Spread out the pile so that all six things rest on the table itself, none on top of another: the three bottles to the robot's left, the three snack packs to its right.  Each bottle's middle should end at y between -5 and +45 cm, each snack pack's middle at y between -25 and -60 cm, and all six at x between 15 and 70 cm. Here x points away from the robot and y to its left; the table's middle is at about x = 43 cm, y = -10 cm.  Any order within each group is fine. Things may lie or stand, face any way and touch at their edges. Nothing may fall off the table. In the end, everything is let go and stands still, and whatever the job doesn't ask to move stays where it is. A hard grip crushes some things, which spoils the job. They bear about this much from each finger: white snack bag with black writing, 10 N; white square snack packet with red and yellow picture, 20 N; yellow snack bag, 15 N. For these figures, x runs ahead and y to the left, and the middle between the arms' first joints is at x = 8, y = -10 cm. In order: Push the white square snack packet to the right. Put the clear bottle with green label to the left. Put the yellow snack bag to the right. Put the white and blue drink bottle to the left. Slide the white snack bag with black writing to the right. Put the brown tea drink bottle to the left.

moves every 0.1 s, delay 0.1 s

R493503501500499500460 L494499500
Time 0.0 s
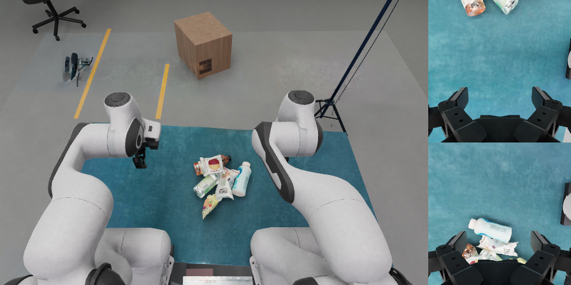C558 R556709358501600499501499400085e556626240 L431711359500600502499502400085e432627240

R487507503501498500460 L488498500
R476512505502497499460 L476496500
R472516506502497499467 L471494499
R468516507502497499475 L475495499
R470516508502497499484 L483496499
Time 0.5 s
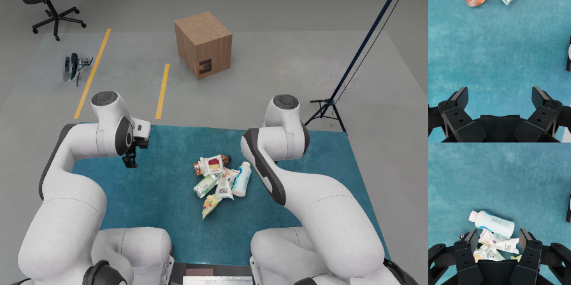C558 R545715360503600502507502400048e556625242 L420709359500600502499502400085e432627240

R470515507502497499492 L493499500
R470516506502497500500 L497500500
R470515506502496500500
R470516507502496499500
R469516507502497499500
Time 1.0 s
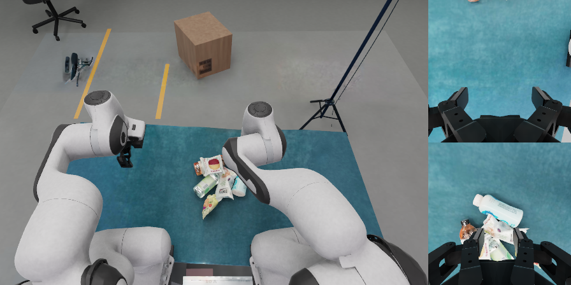C558 R531722363504600506514505401040e556622249 L419709359500600502499502400085e432627240

R469515507502497499500
R470514507501497499500
R470515508502497499500
R470515508502496499500
R470515507502496499500
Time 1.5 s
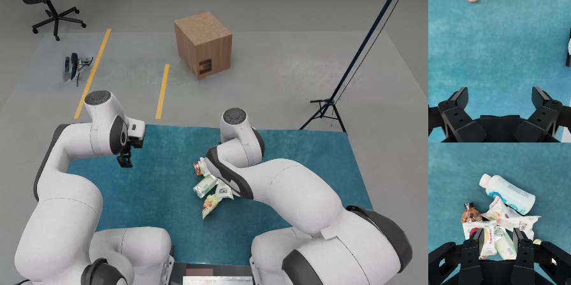C558 R515730366505599509521508402040e553619259 L419709359500600502499502400085e432627240

R470515507502497499500
R469515508502497499500
R470516508502496499500
R471515508502496499500
R471515508502497499500
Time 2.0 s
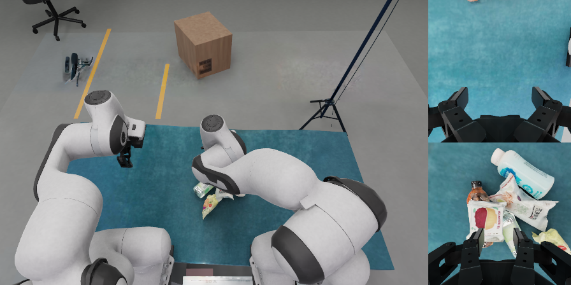C558 R499738369505599513528511405040e549618272 L419709359500600502499502400085e432627240

R473514507502497499500
R482508506
R487506505501499499500
R488506505
R484508504501498500500
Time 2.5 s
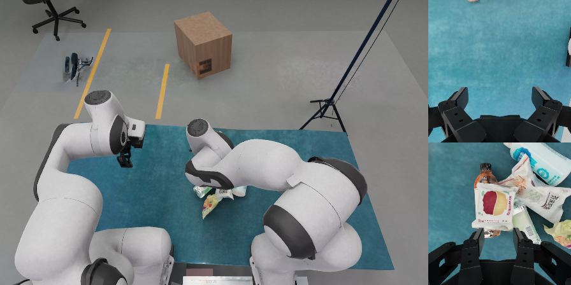C558 R488743371506599516532513406040e545619283 L419709359500600502499502400085e432627240

R488507504
R493504503
R493503502501500499500
R492504503
R493504503500499499500
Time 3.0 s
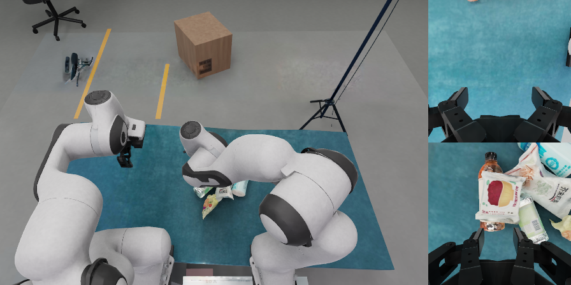C558 R483746372506598517534514407040e544619288 L419709359500600502499502400085e432627240

R494504503
R494503502
R496502501
hold
hold
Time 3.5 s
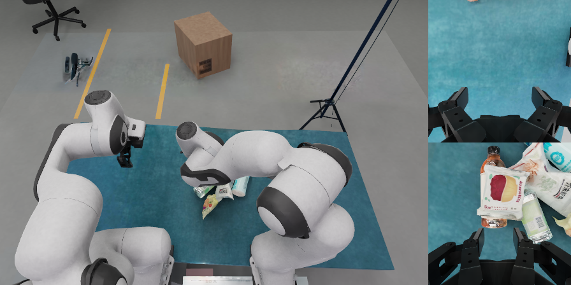C558 R480747373506598517535514407040e543620292 L419709359500600502499502400085e432627240

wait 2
R497507500502499500500
R494514499503498499500
R489526497504498499500
R488531497504498499500
R490533500504499499500
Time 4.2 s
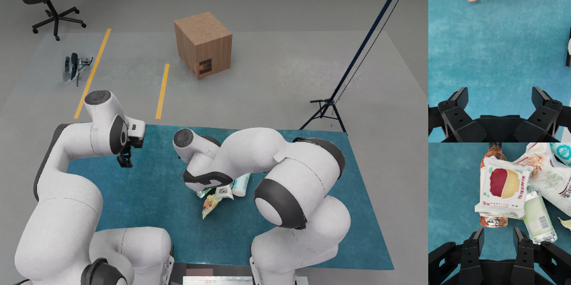C558 R478754372508597521538517409040e542622298 L419709359500600502499502400085e432627240

R494533501504499499500
R503528505504499499500
R511523506503500499500
R520511510503500499500
R523502510
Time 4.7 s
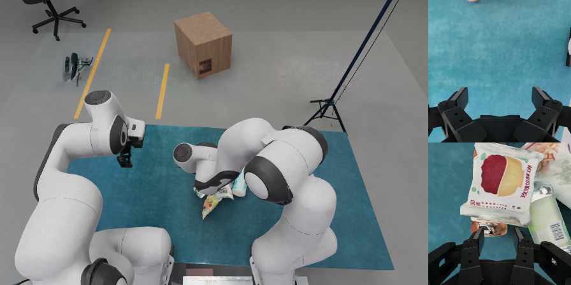C558 R479769373510596527539521410040e539627310 L419709359500600502499502400085e432627240

R525498509502500500500
R527498510502499499500
R526500510504499499500 L506504501500498500481
R525501510505499500500 L512508503500496500481
R526501510506499500500 L522515505500494500485
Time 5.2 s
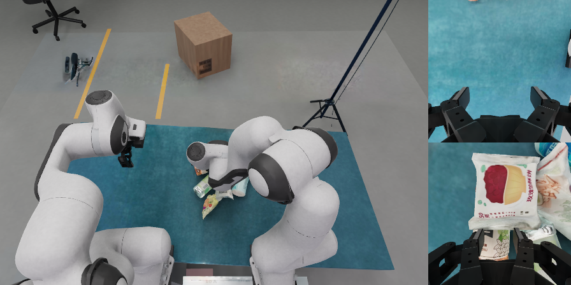C558 R492769379511594532540525412040e542626310 L420710359500600501501501400077e432627241

R526501509506498500500 L527519506500492499494
R525501509504499501500 L529521506500491499500
R525501509 L528520506501491500500
R526502510 L528519505501491500500
R525504510 L529519503501491500500
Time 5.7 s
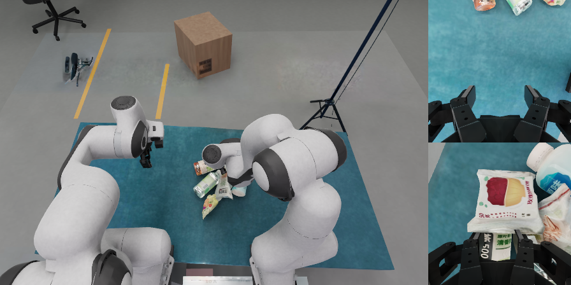C558 R506770385511592538541531414040e546626311 L434719362500600501516501401066e433624246

R523508509 L528520503500492499500
R522510511 L527520503500492499500
R522510514499500499500 L528520502500491499500
R521509515497500499500 L528520501501491500500
R519510516494501498500 L529520500501491500500
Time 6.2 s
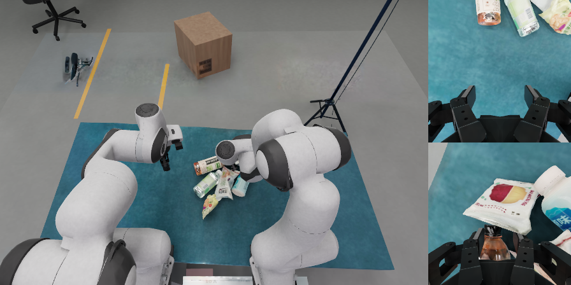C558 R519774392512592537542529414040e550629317 L450731362500600501534501406066e435622253

R518511517491502498500 L528521500500491500500
R515512518488502498500 L527520499500491500500
R512513518487502499500 L527520499501491499500
R513513518486503499500 L528519499501491499500
R515513518486503500500 L528520499500491499500
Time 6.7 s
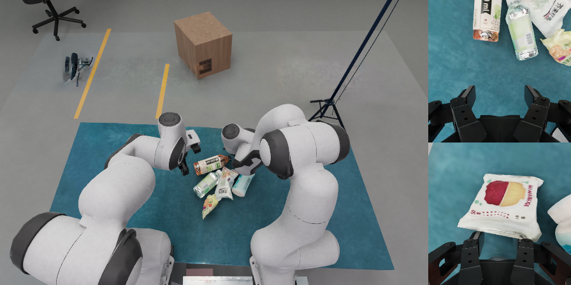C558 R528781400516597517538510408040e554634325 L464741361500600501549501413066e438620262

R520509515490504501500 L528520500500492500500
R524505511493506501500 L527520500500492500500
R530502505497507500500 L527520499500491500500
R531500504499508500500 L527520500501491500500
R525500503500507500500 L527519500501491500500
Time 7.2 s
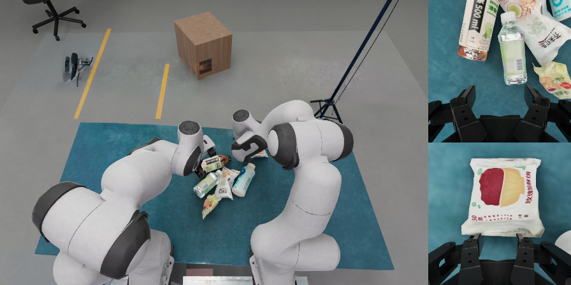C558 R542784406517598504526500404040e560638330 L479752360500600500562500422066e441619274

R519499501500506501500 L526520500500491500500
R506492500500502502500 L521516501500493500500
R499486500500500503500 L515512502501495500500
R495473498499500505500 L505504501
R495466496498500506500 L500501501
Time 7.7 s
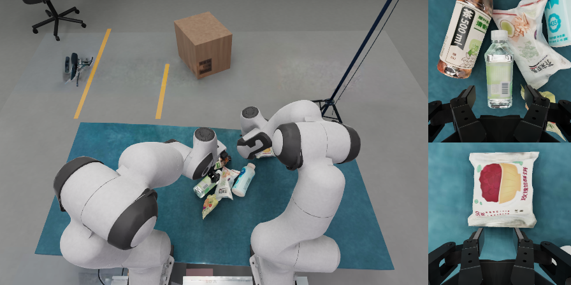C558 R546780407514599503521500402040e562636328 L489759360500600500570500429066e443620285

R498468497498500506500 L498499501
R499475497498500505500 L498499501
R498481497498500505500
R499481498499500504500
R499483498
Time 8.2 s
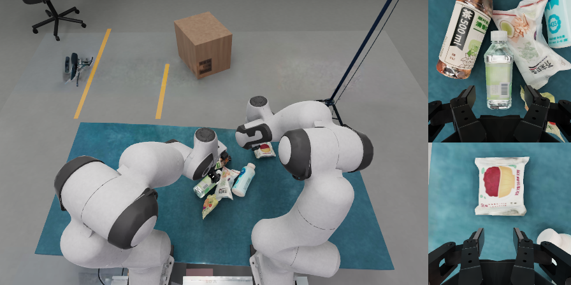C558 R546765407505600501521500402040e563630318 L489759360500600500570500429066e443620285

R498488497499499502500
R498491498499499503500
R501494499
R501495499
R498494499
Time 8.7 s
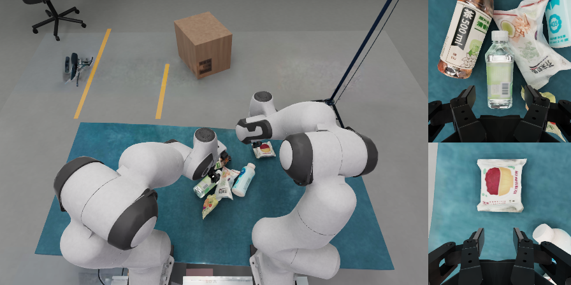C558 R546761406502600500522500402040e563627315 L489758360500600501570501429066e443620285

R498491499500500502500
R500490499
R501494498
R500498498
R498500498
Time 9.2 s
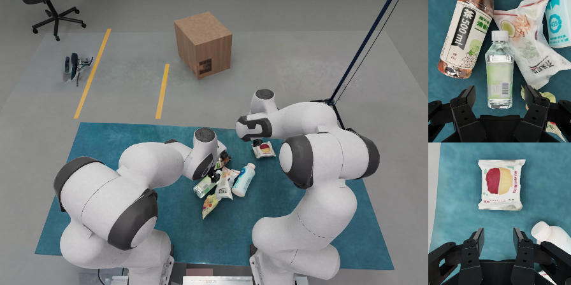C558 R545758406501600500522500402040e563626313 L489758360500600501570501429066e443620285

R500499499
hold
L500506500
L499512499
L498523498
L498530499
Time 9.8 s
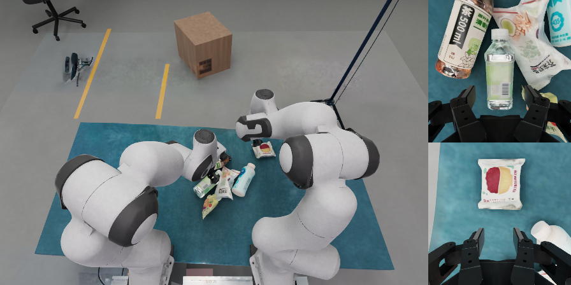C558 R545758406501600500522500402040e562626313 L489761359500600501570501429066e443620288

L499532500
L500531501
L500530501
L501529501
L502523501
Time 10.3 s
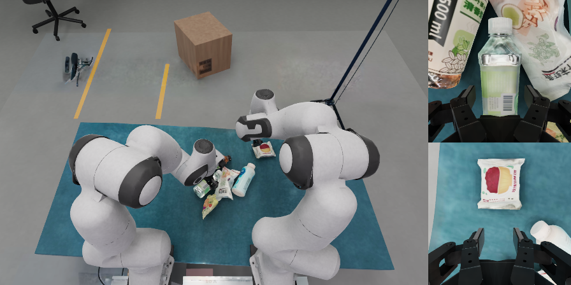C558 R545758406501600500522500402040e562626312 L488778358500600500570500429066e443625305

L501517502
L500508502500500500460
L501505501500500500460
L501503501500500500463
L501503501500500500472
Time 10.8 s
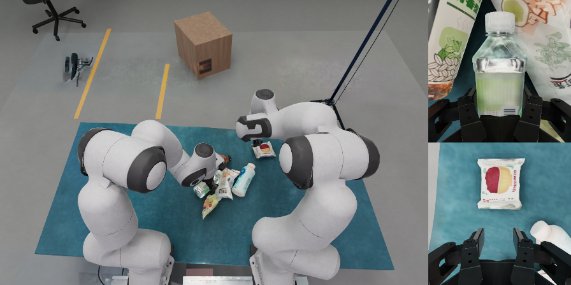C558 R545758406501600500522500402040e562626312 L488783359500600501570500429052e443628312

L501504501500500500473
L501504501499500500473
L501497501499500500473
L500490501
L497472503
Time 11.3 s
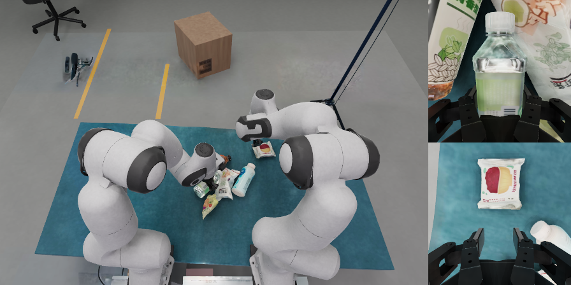C558 R545758406501600500522500402040e562626312 L488782359500600500570500429052e443627310

L493456504
L485452507
L481457508
L485472508
L491482506
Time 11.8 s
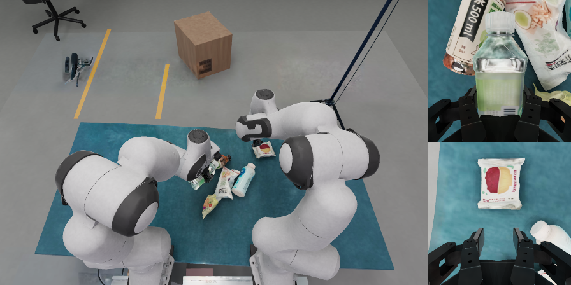C558 R545758406501600500522500402040e562626312 L482762362500600501570500429052e443620289

L499494502
L500498501
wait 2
L501498501
L501498501
hold
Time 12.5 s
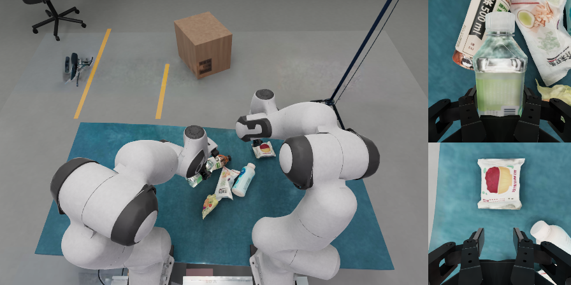C558 R545758406501600500522500402040e562626312 L480760363500600500570500429052e443620285

hold
hold
hold
R495500494500498500532 L494500503500504500490
R491500489500497500532 L487501507500508500490
R485499479500494500529 L476502513500512500490
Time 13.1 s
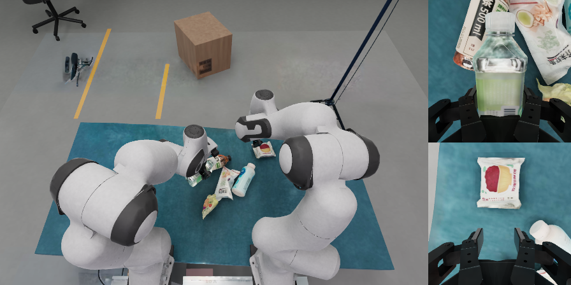C558 R544758404501600500523500403047e562626311 L479759364500600500567500426052e442620285

R482498474500492500521 L471503516500515500490
R480498472500492500513 L470504518500516500490
R480498473500492500505 L471503518501517500490
R481499473500493501500 L471503518501517500490
R481499473500493501500 L470503517500516500490
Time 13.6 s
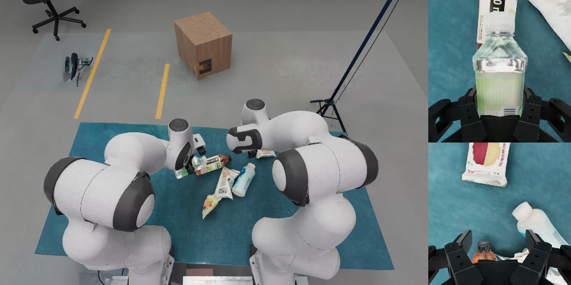C558 R534757391501600500537499407072e556622302 L464760372500600501543500410052e439620289

R480499473500492500500 L471504517500516500490
R479498473500492500500 L471503518500517500490
R480498473500492500500 L471504517500517500490
R481498473501492500500 L471506517500516500490
R481499473500492500500 L473512516500513500490
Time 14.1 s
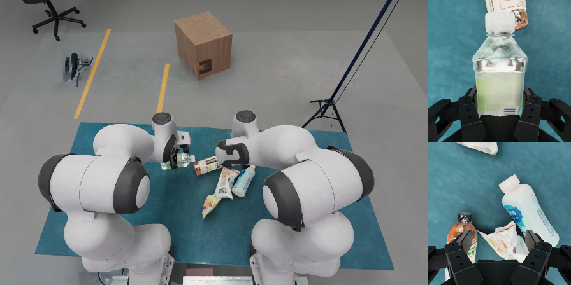C558 R523757375501600500552499415072e548619290 L447761381500600500510500401052e435622297

R480499473500492501500 L474516516500510500490
R480498473500492501500 L483525511500506500490
R480497473500492500500 L491532507
R480498472500492500500 L499534503
R480498473500492500500 L501531502
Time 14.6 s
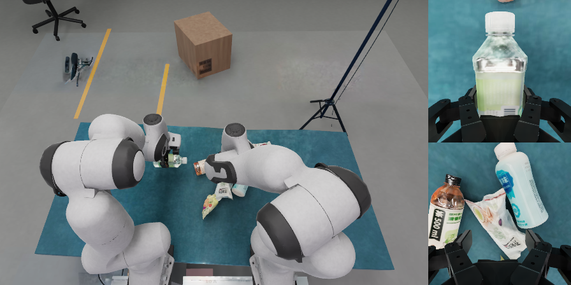C558 R513756361501600500565499424072e543619277 L439774386501600500501500400052e430626309

R480498474500492500500 L500523502
R479498473500492500500 L501518501
R479498472500492501500 L500510501
R480498472500492501500 L500505501
R481498472500492500500 L500502501500500500533
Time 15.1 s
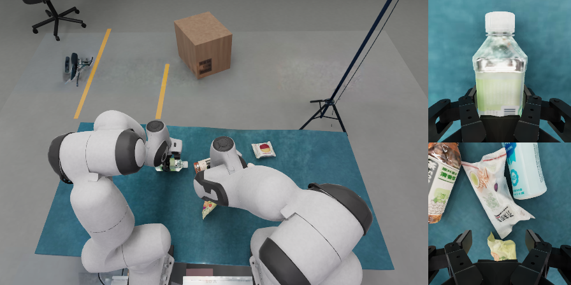C558 R503756347500600500576500435072e543619266 L439782386501600500501500400052e428630317

R480498473500492500500 L501502500500500500533
R479498472499492500500 L501502500500500500533
R479498472499493500500 L501501499500500500525
R483498478500494500500 L501496499500500500516
R488499484500496500500 L501490499500500500507
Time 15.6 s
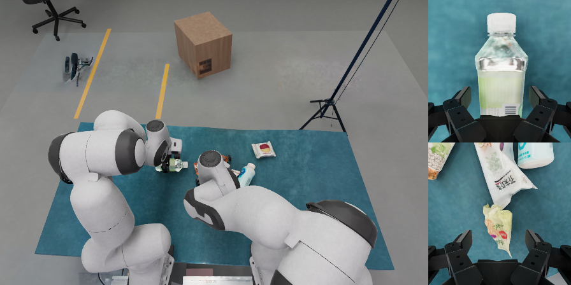C558 R494755335500600500584500445072e545620259 L439781386501600501501501400081e428629316

R495500492 L501477498
R498499497 L501469497
R499499500 L500473497
L501480497
L501487497
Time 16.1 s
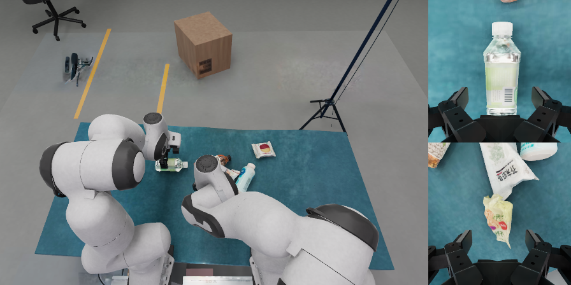C558 R492755332501600500585500447072e546621256 L439769387500600501501501400084e431624305

L500486498
L500486498
L501491498
Re497501496 L501494498
Re497502496 L500498498
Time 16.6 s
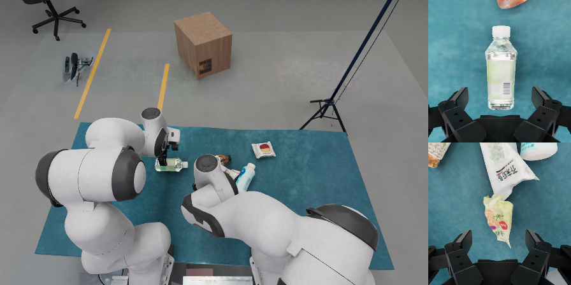C558 R492755332500600500585499447072e545621256 L439762386501600501501501400084e432622299

L500497499
L500497499
L500494499
L501494498
L501497498
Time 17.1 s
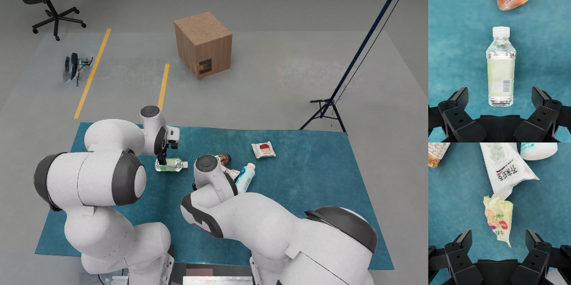C558 R492755332500600500585499447072e545621256 L439758386501600501501501400084e433621297

hold
L500503499
L500503499
L500503499
L500503499
L500503499
L500502500
hold
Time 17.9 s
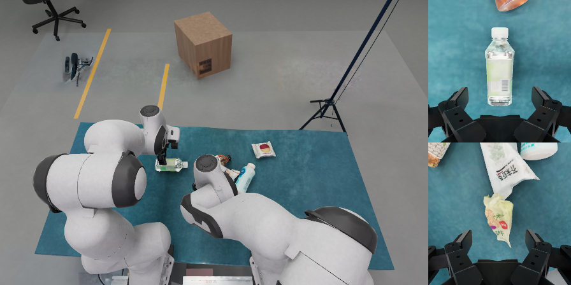C558 R492755332500600500585499447072e545621256 L439758386501600500501500400084e433621296

hold
hold
R499507501
R499513502
R499525504
R500532504
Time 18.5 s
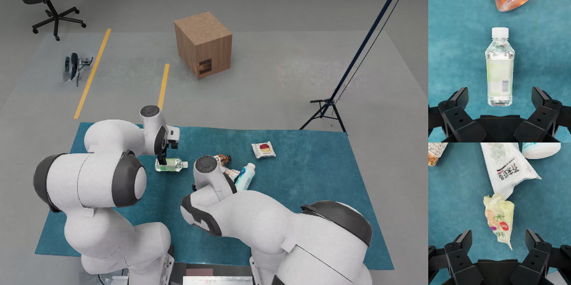C558 R491759332500600499585499447072e543620264 L439758386501600500501500400084e433621296

R499535503
R499534501
R499532501
R499531500
R498526501e514513568
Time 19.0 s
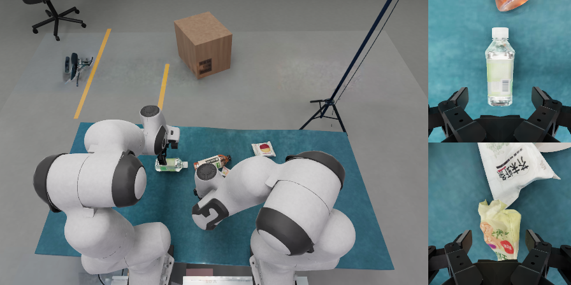C558 R492774333501600499585499447072e541620288 L439758386501600500501500400084e433621296

R498524500e507515555
R499518498500500501475e502511536
R499510499500500501475
R498501501501500500478
R498501498501500500486
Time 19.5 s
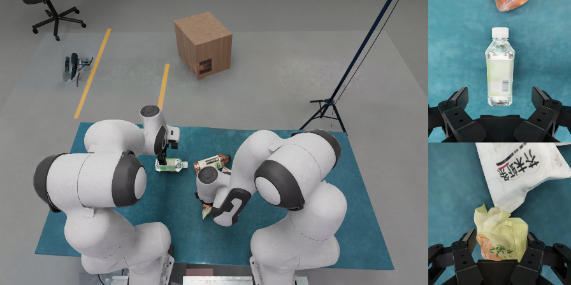C558 R491781333500600500585500447052e544624306 L439758386501600500501500400084e433621296

R500503497500500500495
R501503497
R501497497
R501491497
R501474498
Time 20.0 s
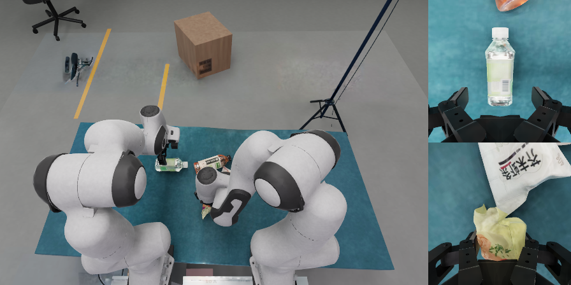C558 R491780333500600500585500447047e543624303 L439758386501600500501500400084e433621296

R500460498
R501451496e480491376
R501443494e490500370
R496447492e499505389
R491454490498499505500e506508415
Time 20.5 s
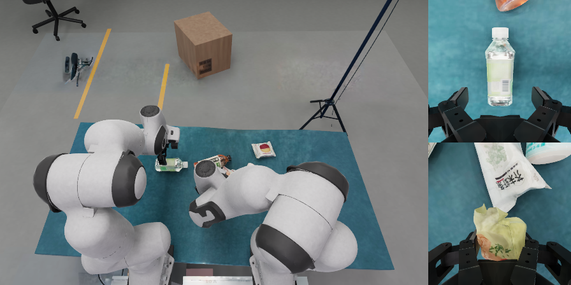C558 R493767335504600501584497446047e539620276 L439758386501600500501500400084e433621296

R492475492498499504500e507506457
R501497499
R503506503
R499501502
hold
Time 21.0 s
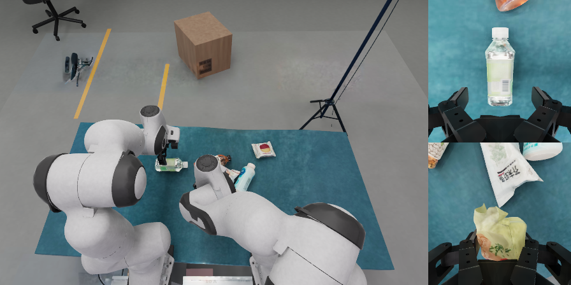C558 R491758333500600499585500447047e540621257 L439758386501600500501500400084e433621296

hold
hold
hold
R506500505
R512501510
R522501519
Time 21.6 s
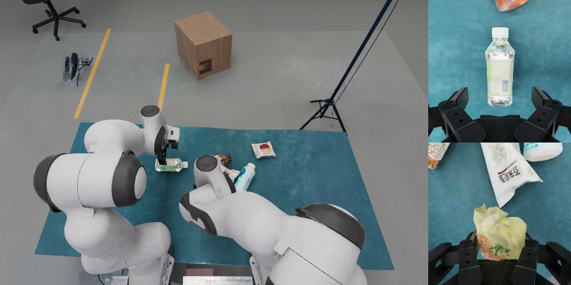C558 R492758334500600500585499447047e541621258 L439758386501600500501500400084e433621296

R526501523
R527502524
R527503522
R528502521
R528502520
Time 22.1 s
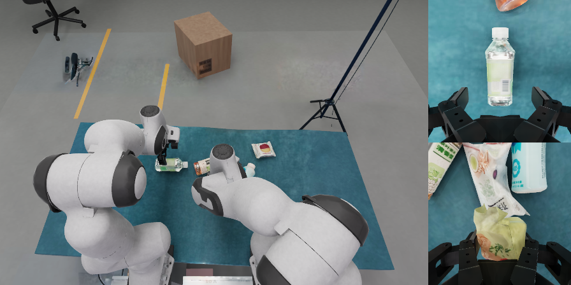C558 R506758345500600500585499447047e540620263 L439758386501600500501500400084e433621296

R529502519
R530502517
R531502516
R532502514
R533503512
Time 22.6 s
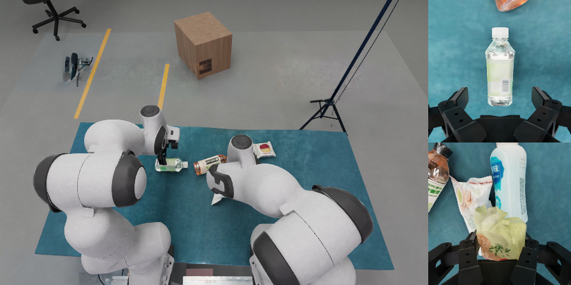C558 R522758354500600500585499447047e541619268 L439758386501600500501500400084e433621296

R533502511
R532502510
R533502509
R535502508
R535502508
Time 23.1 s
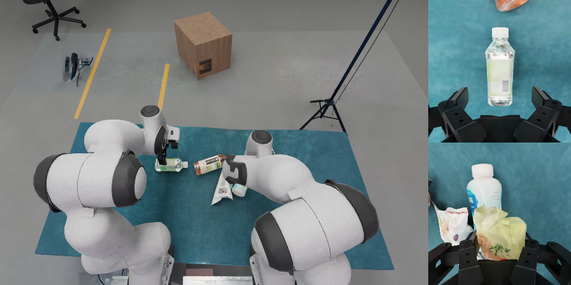C558 R539759359500600500585499447047e543619273 L439758386501600500501500400084e433621296

R533502508
R534502507
R534502506 L507500499500497500500
R535502505 L515500498500495500500
R534502503 L527500496500493500500
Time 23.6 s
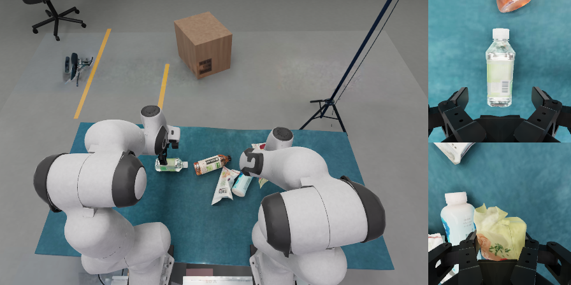C558 R557760362500600500585499447047e546618277 L441758386501600500504500400084e434621296

R535502502 L532500495500491500500
R535502499 L534499495500490500500
R535503498 L533499495500490500500
R535504496 L532499496500490500500
R535504495 L533500496500490500500
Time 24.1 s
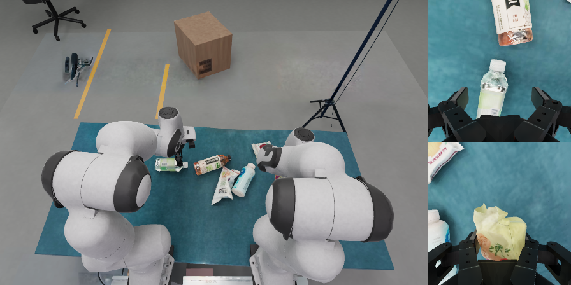C558 R577760361500600500585500447047e552618282 L459758383501600501523500403084e437621296

R533509495 L533500496500490500500
R531513495 L533500495500490500500
R521525498 L532499495500490500500
R513532499 L533500496500490500500
R504535501 L533500496500490500500
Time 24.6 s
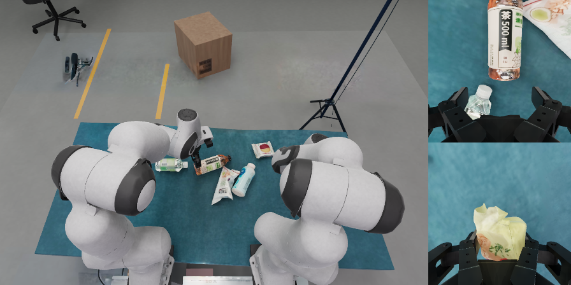C558 R590767358500600499585500447047e559619289 L475758381501600501539500408084e439622297

R502532502 L533500496500490501500
R502523502 L532500496500490501500
R501519501 L533499496500490500500
R501510501 L533500496499490500500
R500505501 L532500496499490500500
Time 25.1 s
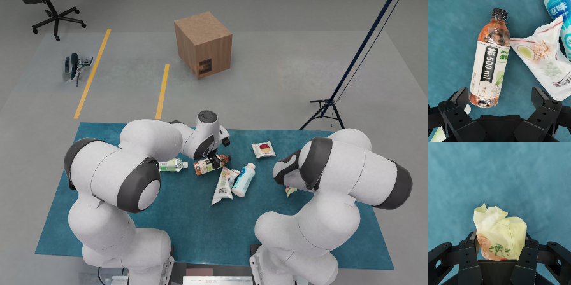C558 R591780358500600499585500447047e571623302 L493758378500600501556500417084e442623301

R500501501501500500526 L533500497500490500500
R500502500501500500526 L533500496501490500500
R500501500500500500523 L533500495500490501500
R500501500500500500515 L533499496500490501500
R500495500500500500507 L533499497500490500500
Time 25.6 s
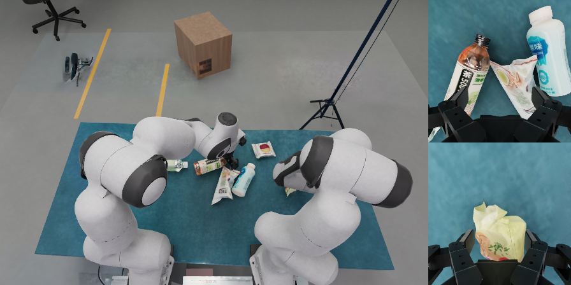C558 R591781359500600500585500447069e571623302 L511757376500600500571500429084e446626306

R500490500 L532500496500490500500
R500477499 L532501496500490500500
R499467499 L532500497500490501500
R499476498 L519500499500494501500
R502478498 L516500499500495500500
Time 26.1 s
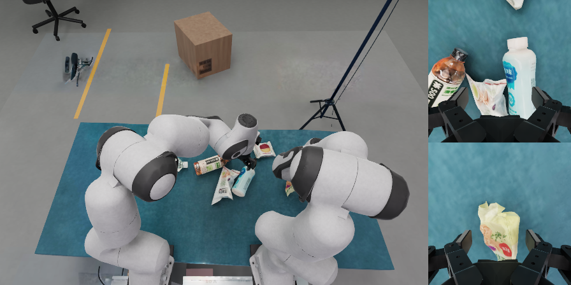C558 R591771359501600500585500447072e564620294 L527757373500600500582500443084e452629311

R507479498 L517500499500494500500
R509471500 L522500497500494500500
R504482500 L514500498500497500500
R505493499 L505500501500498500500
R510495499 L503500501
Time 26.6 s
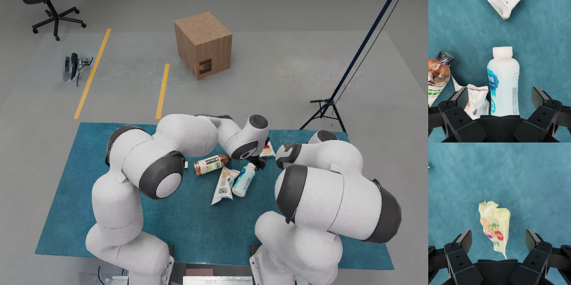C558 R594760359501600500585499447072e555618284 L535757373500600500587500451084e455632313

R513490501 L508500498500498500500
R509490500 L507500498
R506494500 L504500500500498500500
R506495499 L503500501
R504497499 L502500500
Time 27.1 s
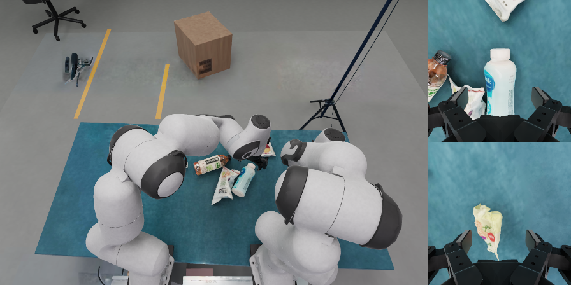C558 R598756359500600500585500447072e554618282 L538757373500600500589500454084e456632314

R504497499
R505497499
R507495500
R505496500
R502498500
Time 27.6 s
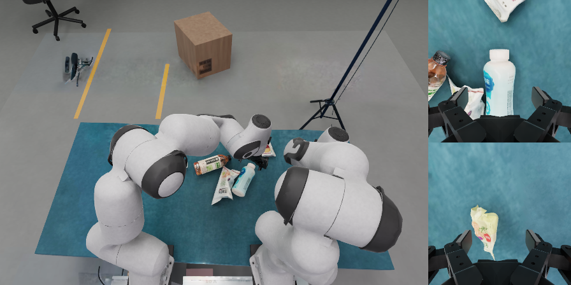C558 R600755359500600500585500447072e554618281 L538757372500600500589500454084e456633314

hold
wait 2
L500507500
L500514500
L500527500
L500534501
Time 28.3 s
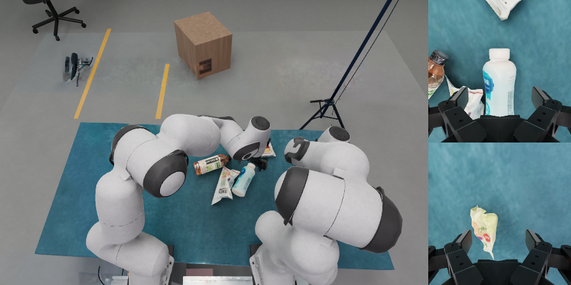C558 R601754359500600500585500447072e554618281 L538762372500600500589500454084e458635316

L500536501
L501534501
L502530501
L504528500
L511517496501503501500
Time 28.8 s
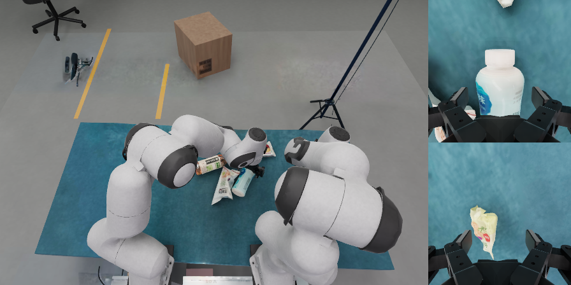C558 R601754359500600500585500447072e554618281 L538778371500600500589500454084e462641323

L517507491501506501500
L514499485501506500500
L505500482500506500500
L495501483500506500500
L493499486500505500500
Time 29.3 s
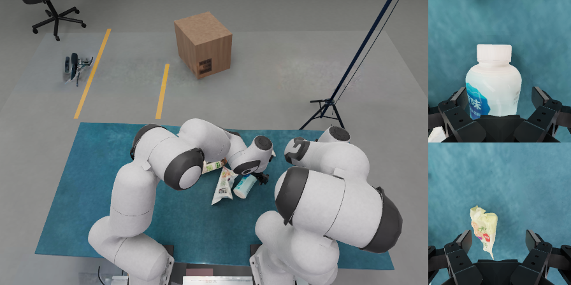C558 R601754359500600500585500447072e554618281 L542782365500600500583501445084e466643323

L495499493500502500460
L498501498500500500460
L501503501500500500460
L502503500500500500460
L502503499500500500463
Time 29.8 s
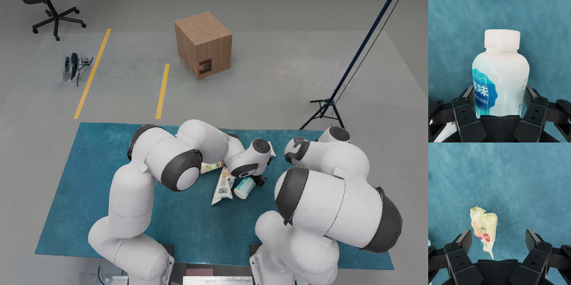C558 R601754359500600500585500447072e554618281 L540781362499600501582501442061e465641321

L502504499500500500465
L502498499500500500465
L502492499500500500465
L502474499
L501457500
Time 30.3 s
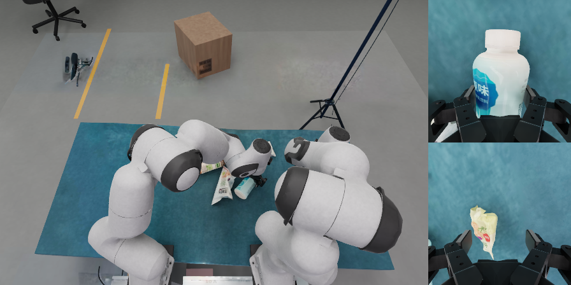C558 R601754359500600500585500447072e554618281 L541780362500600501582501442060e464640320

L499449500
L498453499
L500470498
L500480500
L500493500
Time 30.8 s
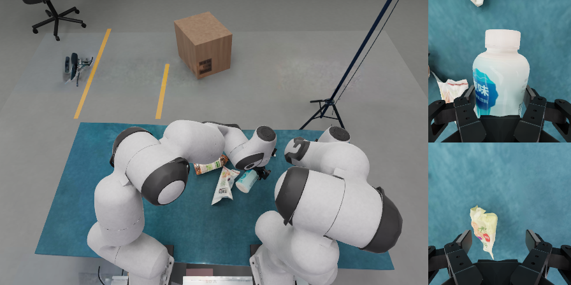C558 R601754359500600500585500447072e554618281 L541759362499600501582501442060e458631311

L501497500
L501498500
L501498500
L501498500
L501498501
L500498501
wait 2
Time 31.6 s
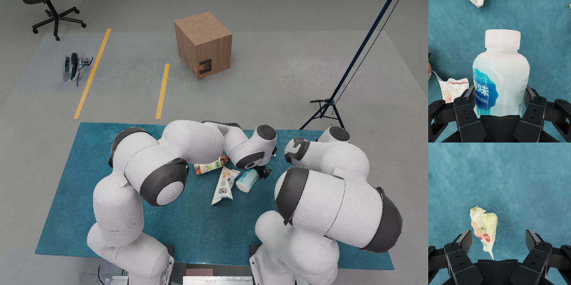C558 R601754359500600500585500447072e554618281 L541758362499600501582501442060e457631310

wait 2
L493499500500502500490
L486500499500504500490
L474500499500507499490
L468500499500509499490
L465500499500509499490
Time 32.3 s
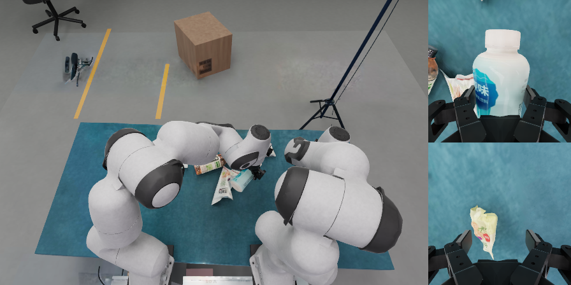C558 R601754359500600500585500447072e554618281 L534758362499600501577501436060e455629307

L467500498500509500490
L469501497500510499490
L468501498500510499490
L466500500500509499490
L467500499500509500490
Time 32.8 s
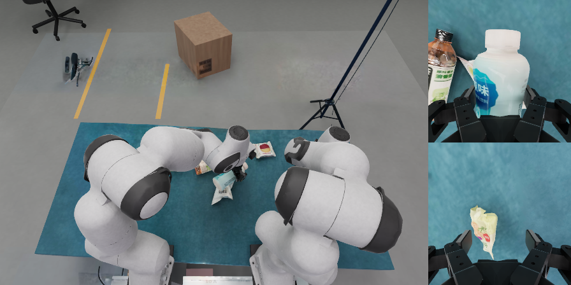C558 R601754359500600500585500447072e554618281 L516759362500600500564500423060e448624299

L468500498500509500490
L468500499501509499490
L466500500501510499490
L466500500500510499490
L467501499500509500490
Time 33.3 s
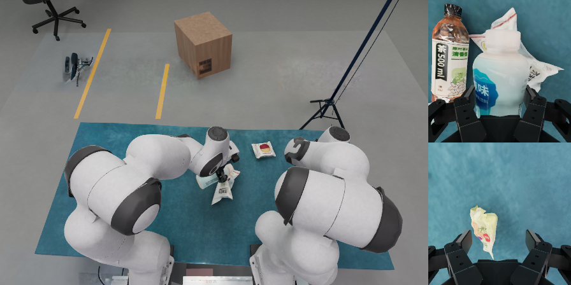C558 R601754359500600500585500447072e554618281 L498759361500600500549500413060e444621291

L468500500500509500490
R493501501500503500500 L467500499501509500490
R486501502500505500500 L467500499500510499490
R474501504500508500500 L467500499501510499490
R468500504500511500500 L467501500500509499490
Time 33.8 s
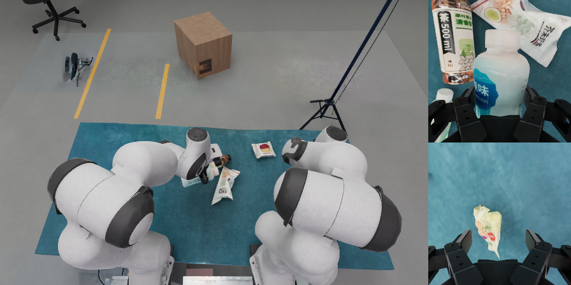C558 R597755359500600500582500443072e553618281 L480760361500600500532500405060e441620284

R465500504500512500500 L467500500501509500490
R466501503500512500500 L467500500500509500490
R467501503500511500500 L467500500501510500490
R466501503500511499500 L466500500500510500490
R466501503500512499500 L466502500500509500490
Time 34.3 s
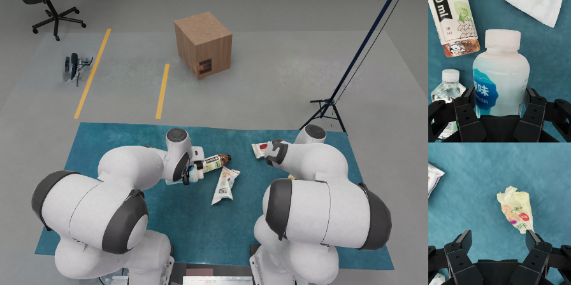C558 R580756362500600500568500427072e548618279 L463760360500600500515500401060e438619279

R466501502500512499500 L466503500500509500490
R467501502500511500500 L468509500501508500490
R467501501500511500500 L470513500501506500490
R467501501500512500500 L481524500501503500490
R467501501500512500500 L490531502
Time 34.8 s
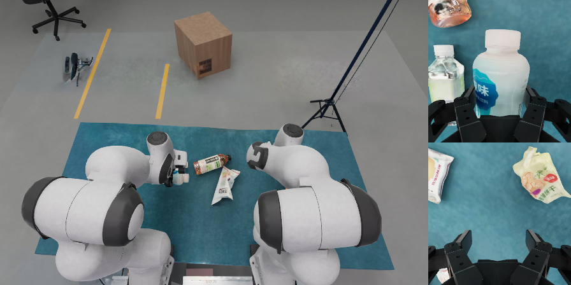C558 R560757363500600500549500413072e543619276 L446766360500600500502500400060e435619283

R467501500500512500500 L499533502
R466501500500511500500 L499530502
R467501500500511499500 L500521503
R466501500500512499500 L500517503
R467501500500512500500 L500509502
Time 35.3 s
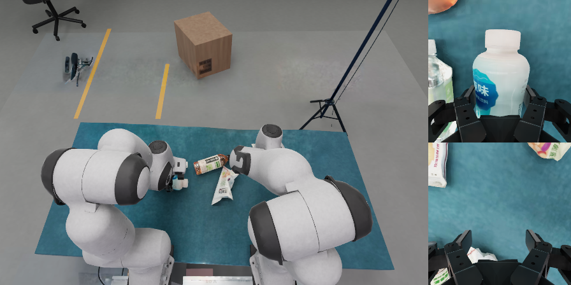C558 R545758363500600500531499405072e540619275 L445779360500600500501500400060e435622299

R466502500500511500500 L500504501
R467502501500511500500 L500501501500500500525
R466502501500512500500 L500501501500500500525
R467502501500512500500 L500501501500500500525
R467503500500511500500 L500501500500500500518
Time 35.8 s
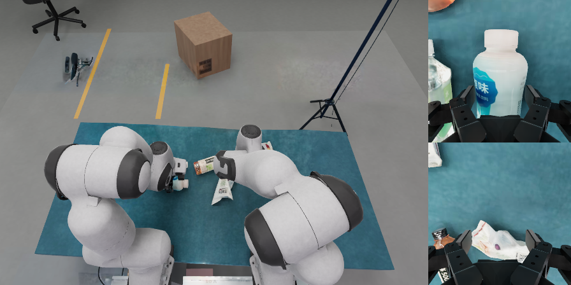C558 R527758364500600500510500401072e538620276 L445780360500600500501500400072e435623301

R467503501500511500500 L500494499500500500509
R468503501500512500500 L500487499
R471502501500511500500 L495475498
R474502500500509499500 L490469497
R480501500500507499500 L489471498
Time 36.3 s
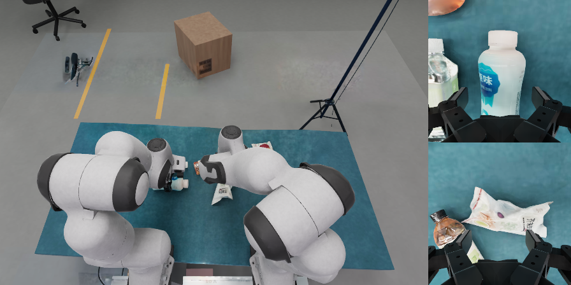C558 R510759364500600500490500401072e538620281 L444773361500600501501501400085e435621294

R482501501499506500500e507499514 L487479498
R485502501499506500500e509499514 L486486498
R486502500499505500500 L485489498
R490501500500504500500 L488490498
R492500500500503499500 L492492499
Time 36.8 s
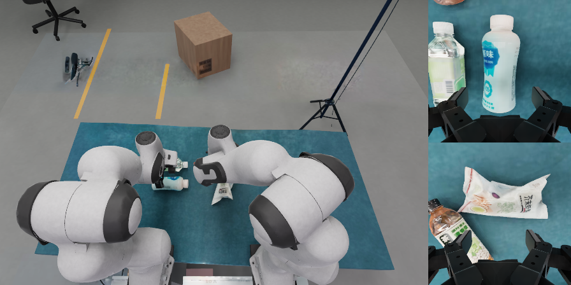C558 R501760364500600500479499402072e540620287 L437762360501600501501501400085e434619278

R493501500500502499500 L493495499
R493501500500502500500 L494495499
R494501500500503500500 L494496499
R493501500 L494496499
R493500500500503500500 L494496499
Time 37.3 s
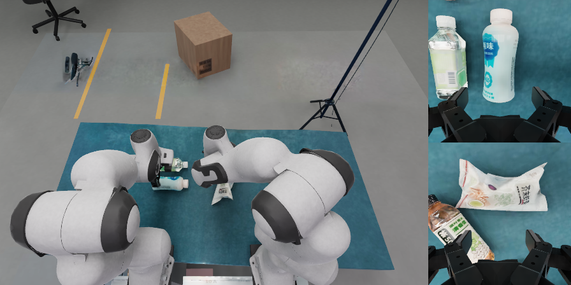C558 R497760364500600500475500403072e542620289 L434759360501600501502501400085e434619274

R494500500500503500500 L495496499
R497500500 L496498500
R498501499
hold
hold
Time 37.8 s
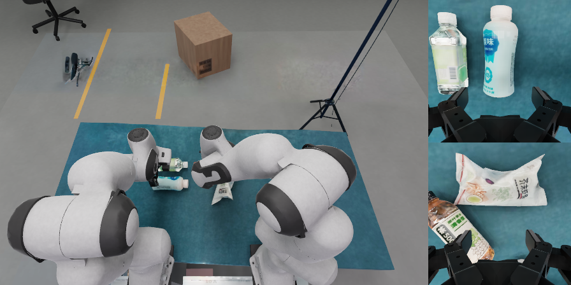C558 R496760364500600500473500404072e544620292 L433758360501600501501501400085e433619272

hold
hold
hold
hold
hold
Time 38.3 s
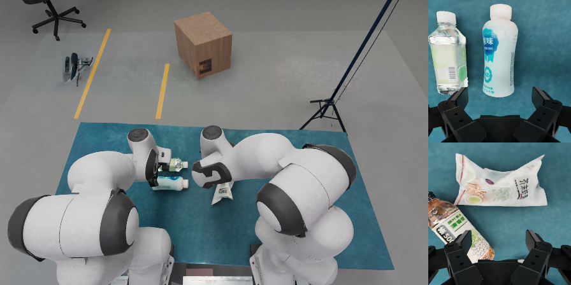C558 R496760364500600500473500404072e546621295 L433758360501600500501500400085e433619273

hold
R501507500
R501514500
R500527501
R502533502
R499534502
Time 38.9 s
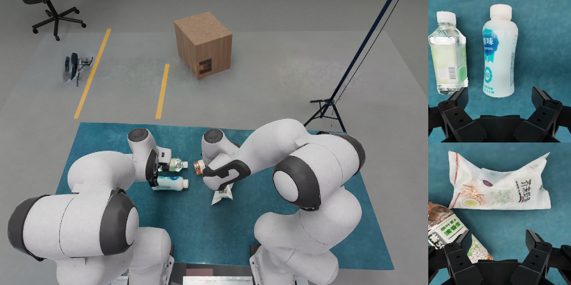C558 R496768364500600499473499404072e555624307 L433758360501600500501500400085e433619273

R498533502
R502534503
R505534502
R518520501
R529506500
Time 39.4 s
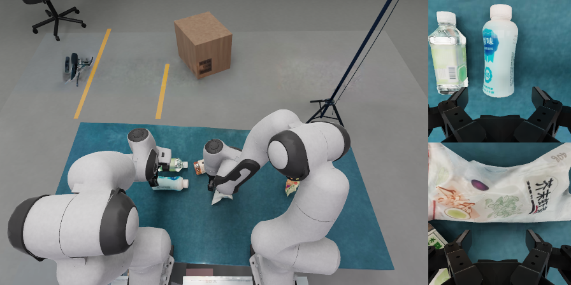C558 R498785363500600499473499404072e557633323 L433758360501600500501500400085e433619273

R536498498 L507500503
R536499497 L514500506500498500500
R533501497 L525499511500496500500
R534500497 L531499513500495500500
R535500497 L533499514499495500500
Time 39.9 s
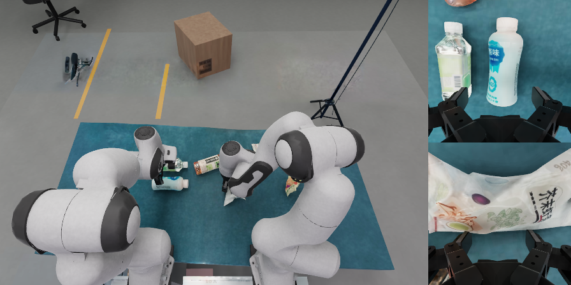C558 R515785363500600500472500404072e561630320 L440758363500600501505501400085e434619276

R535499497 L532500514499495500500
R534500497 L531499514499494499500
R534500497 L532499514500494499500
R527500497 L532499513500495500500
R521499499 L532499514500495500500
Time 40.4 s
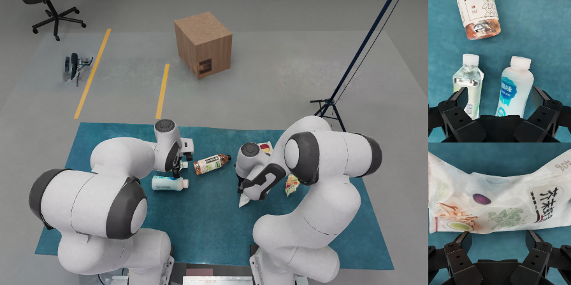C558 R533785361500600500472500404072e566628315 L456758370501600501515501401085e437619284

R508493500500500500513 L531499514499495500500
R500488501500501500513 L531499514499495500500
R496475501500500500510 L529499513499495501500
R497467500 L528499512500496501500
R501471499e447482451 L518499508500497500500
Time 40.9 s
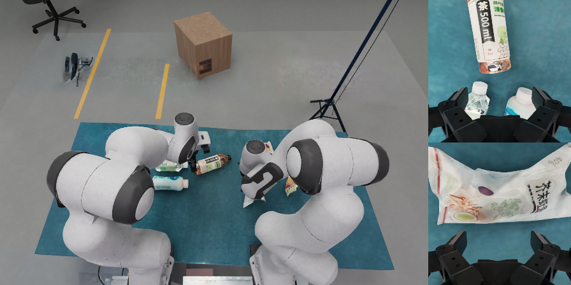C558 R535779362500600500472500404085e563624307 L472758377500600500524500403085e439621293

R510474497e427489446 L517499508500497500500
R517470498e429494442 L518499508499497500500
R525467500e439498441 L523499509499497500500
R524468499e454501448 L520499509499497500500
R518474500e472502461 L515499507500497500500
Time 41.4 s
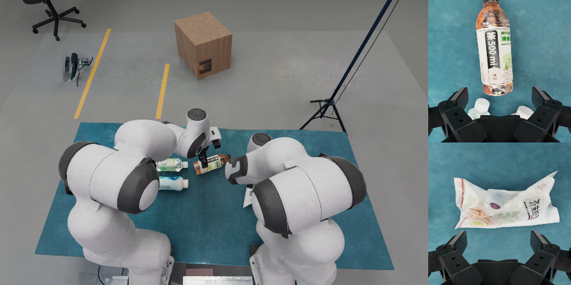C558 R542767362502600499472500404085e543620288 L483758382501600500530500405085e441623299

R514485499 L513498506
R512493499 L511499504500499501500
R509493501 L509499504499498501500
R504493500 L506499503
R502495500 L506499502
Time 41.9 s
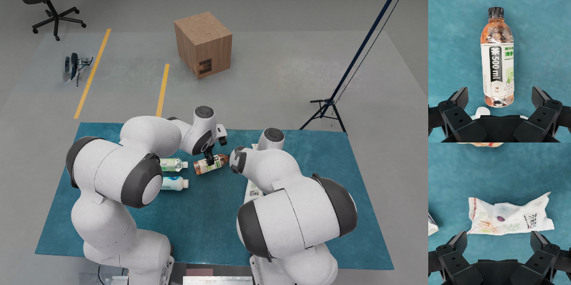C558 R549761362501600500472500404085e535620277 L488758384500600500533500406085e442624303

R503495500 L506499502
R505495500 L508499502500499500500
R504495500 L508499503
R503495500 L506499503500499500500
R501497500 L504499502
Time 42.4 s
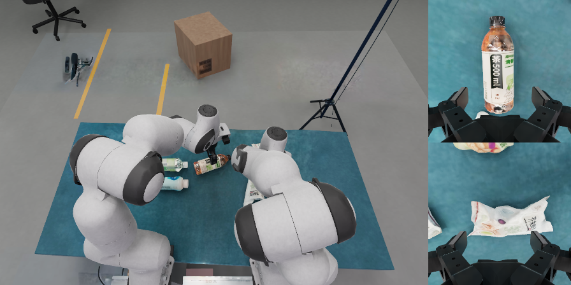C558 R551759362501600500472500404085e534621275 L492758385500600500535500406085e443625305

L502499501
hold
hold
hold
hold
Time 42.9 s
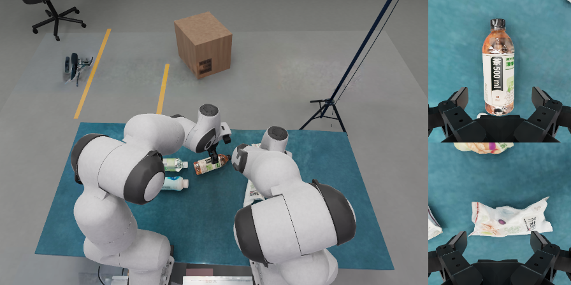C558 R551758362500600500472500404085e534621274 L492757386500600500535500406085e443625306

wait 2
L500505500
L501511501
L502522502
L503529504500499500500
L502532504
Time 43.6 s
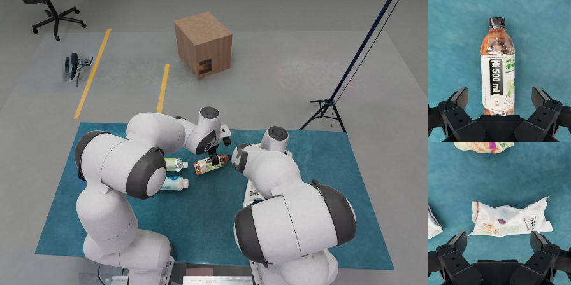C558 R551758362500600500472500404085e534621274 L493763386500600500535500406085e444627310

L501530503
L500528502
L500528501
L501523502
L501517502
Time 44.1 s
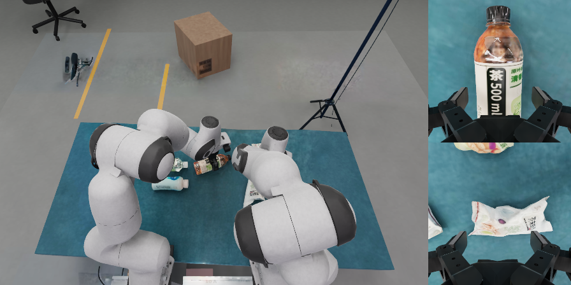C558 R551758362500600500472500404085e534621274 L493778386500600499536499407085e446633320

L500507502501500500460
L500502501501500500460
L500502500501500500460
L499502500500499500460
L499503500500499500462
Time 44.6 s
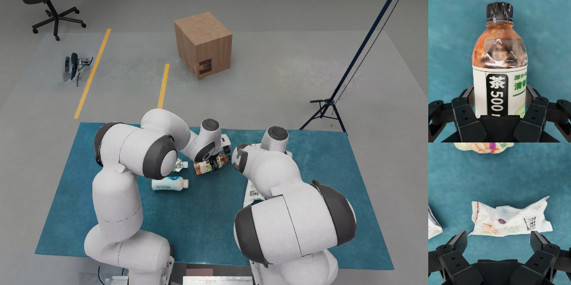C558 R551758362500600500472500404085e534621274 L493781387500600500536500407062e447635323

L499503500500500500463
L499497500500500500463
L499490500
L496471501
L493453503
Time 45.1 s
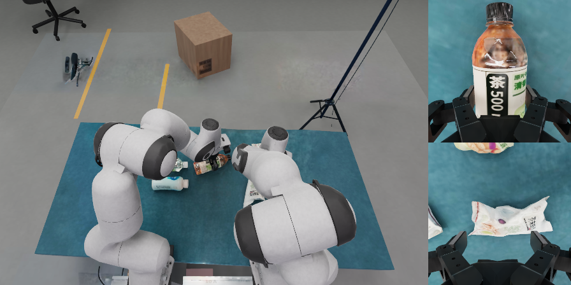C558 R551758362500600500472500404085e534621274 L493778387500600500536500407062e446633320

L485447507
L479454508
L483472507
L490482504
L500491501
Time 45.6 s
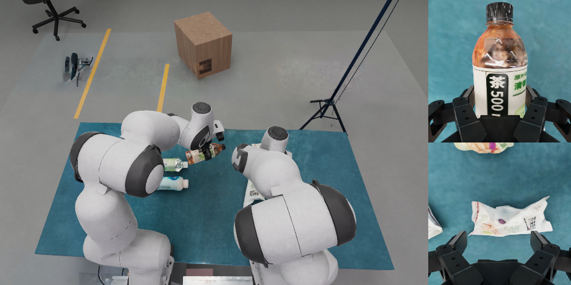C558 R551758362500600500472500404085e534621274 L485760390500600500536500407062e442626308

L502495500
L501496501
L500497501
L500496501
L500496501
L501496501
L501496501
L501496501
L501497501
L501497501
L500497500
L500497500
L493498503500502500490
L486498507500504500490
L474499513500505499490
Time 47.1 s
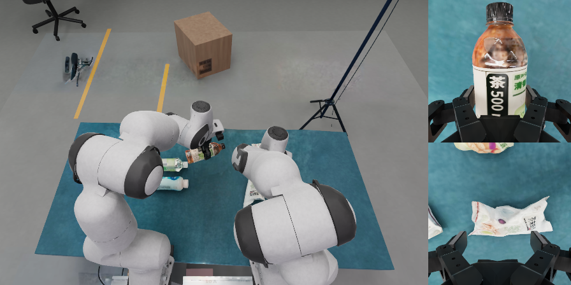C558 R551758362500600500472500404085e534621274 L483759391500600500533500406062e441626308

L469499516500507499490
L468500517501508500490
L470501516501507500490
L471501516500507500490
L469501517500508499490
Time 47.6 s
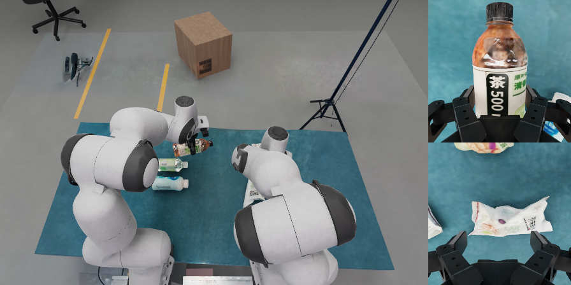C558 R551758362500600500472500404085e534621274 L468759398500600500522500402062e438626310

L469500518500508499490
L470500516500508500490
L470501516500508500490
L469502516501507500490
L469508516501506500490
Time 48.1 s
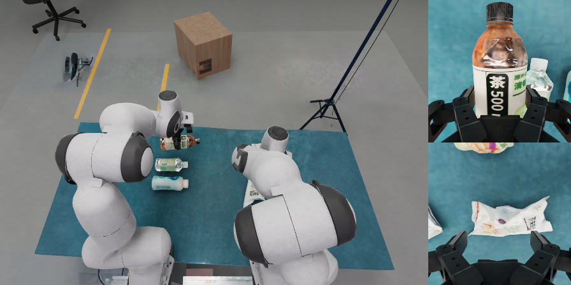C558 R551758362500600500472500404085e534621274 L451760406501600500508500400062e433628314

L471512515500506500490
L482522512500504500490
L489529509
L497532504
L500531502
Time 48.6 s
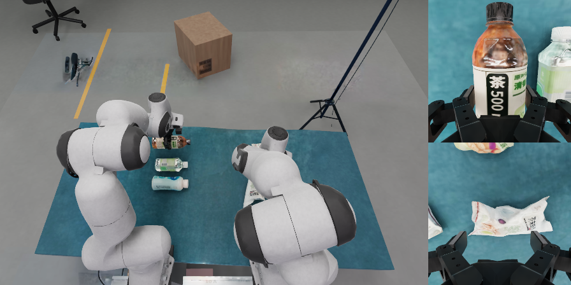C558 R551758362500600500472500404085e534621274 L441771411501600499501499400062e429633322

L500521503
L500515503
L499507502
L499502502
L499500502501500500523
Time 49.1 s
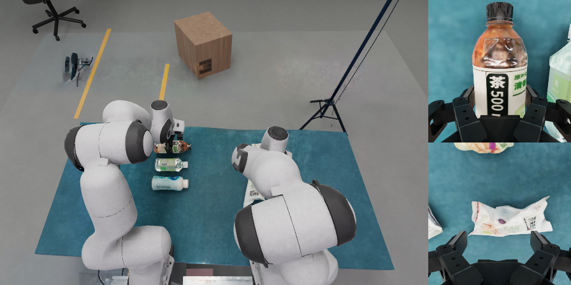C558 R551758362500600500472500404085e534621274 L441781412501600499501499400062e429638329

L499499502501500500523
L499499501500500500523
L499499499500500501516
L500495498500500500508
L500490499
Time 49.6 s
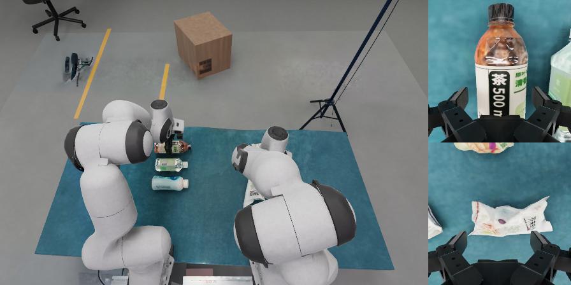C558 R551758362500600500472500404085e534621274 L441780412501600500501500400085e429637328

L500476498
L500465497
L500459497
L499461497
L500475498
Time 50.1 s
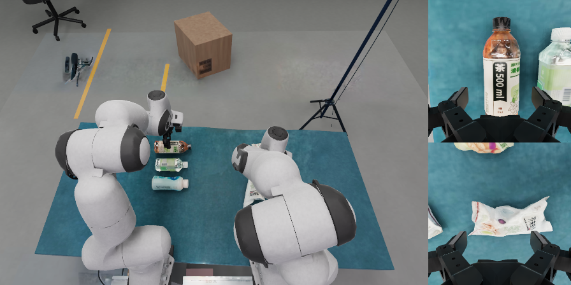C558 R551758362500600500472500404085e534621274 L441764412501600501501501400085e430631320

L500486498
L501497499
hold
hold
hold
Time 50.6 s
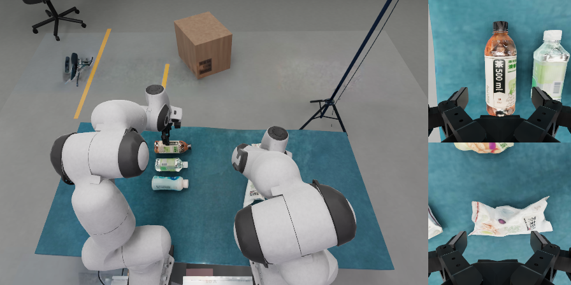C558 R551758362500600500472500404085e534621274 L441758412501600500501500400085e430629315

hold
hold
hold
hold
hold
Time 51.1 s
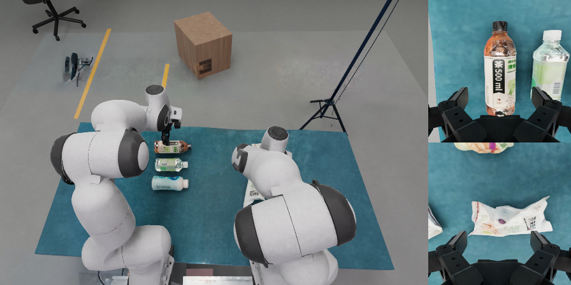C558 R551758362500600500472500404085e534621274 L441758412501600500501500400085e430629315

hold
hold
hold
hold
hold
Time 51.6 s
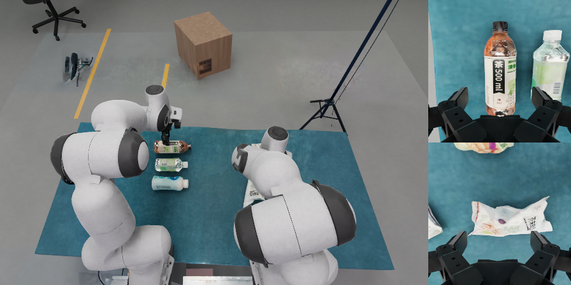C558 R551758362500600500472500404085e534621274 L441758412501600500501500400085e430629315

done
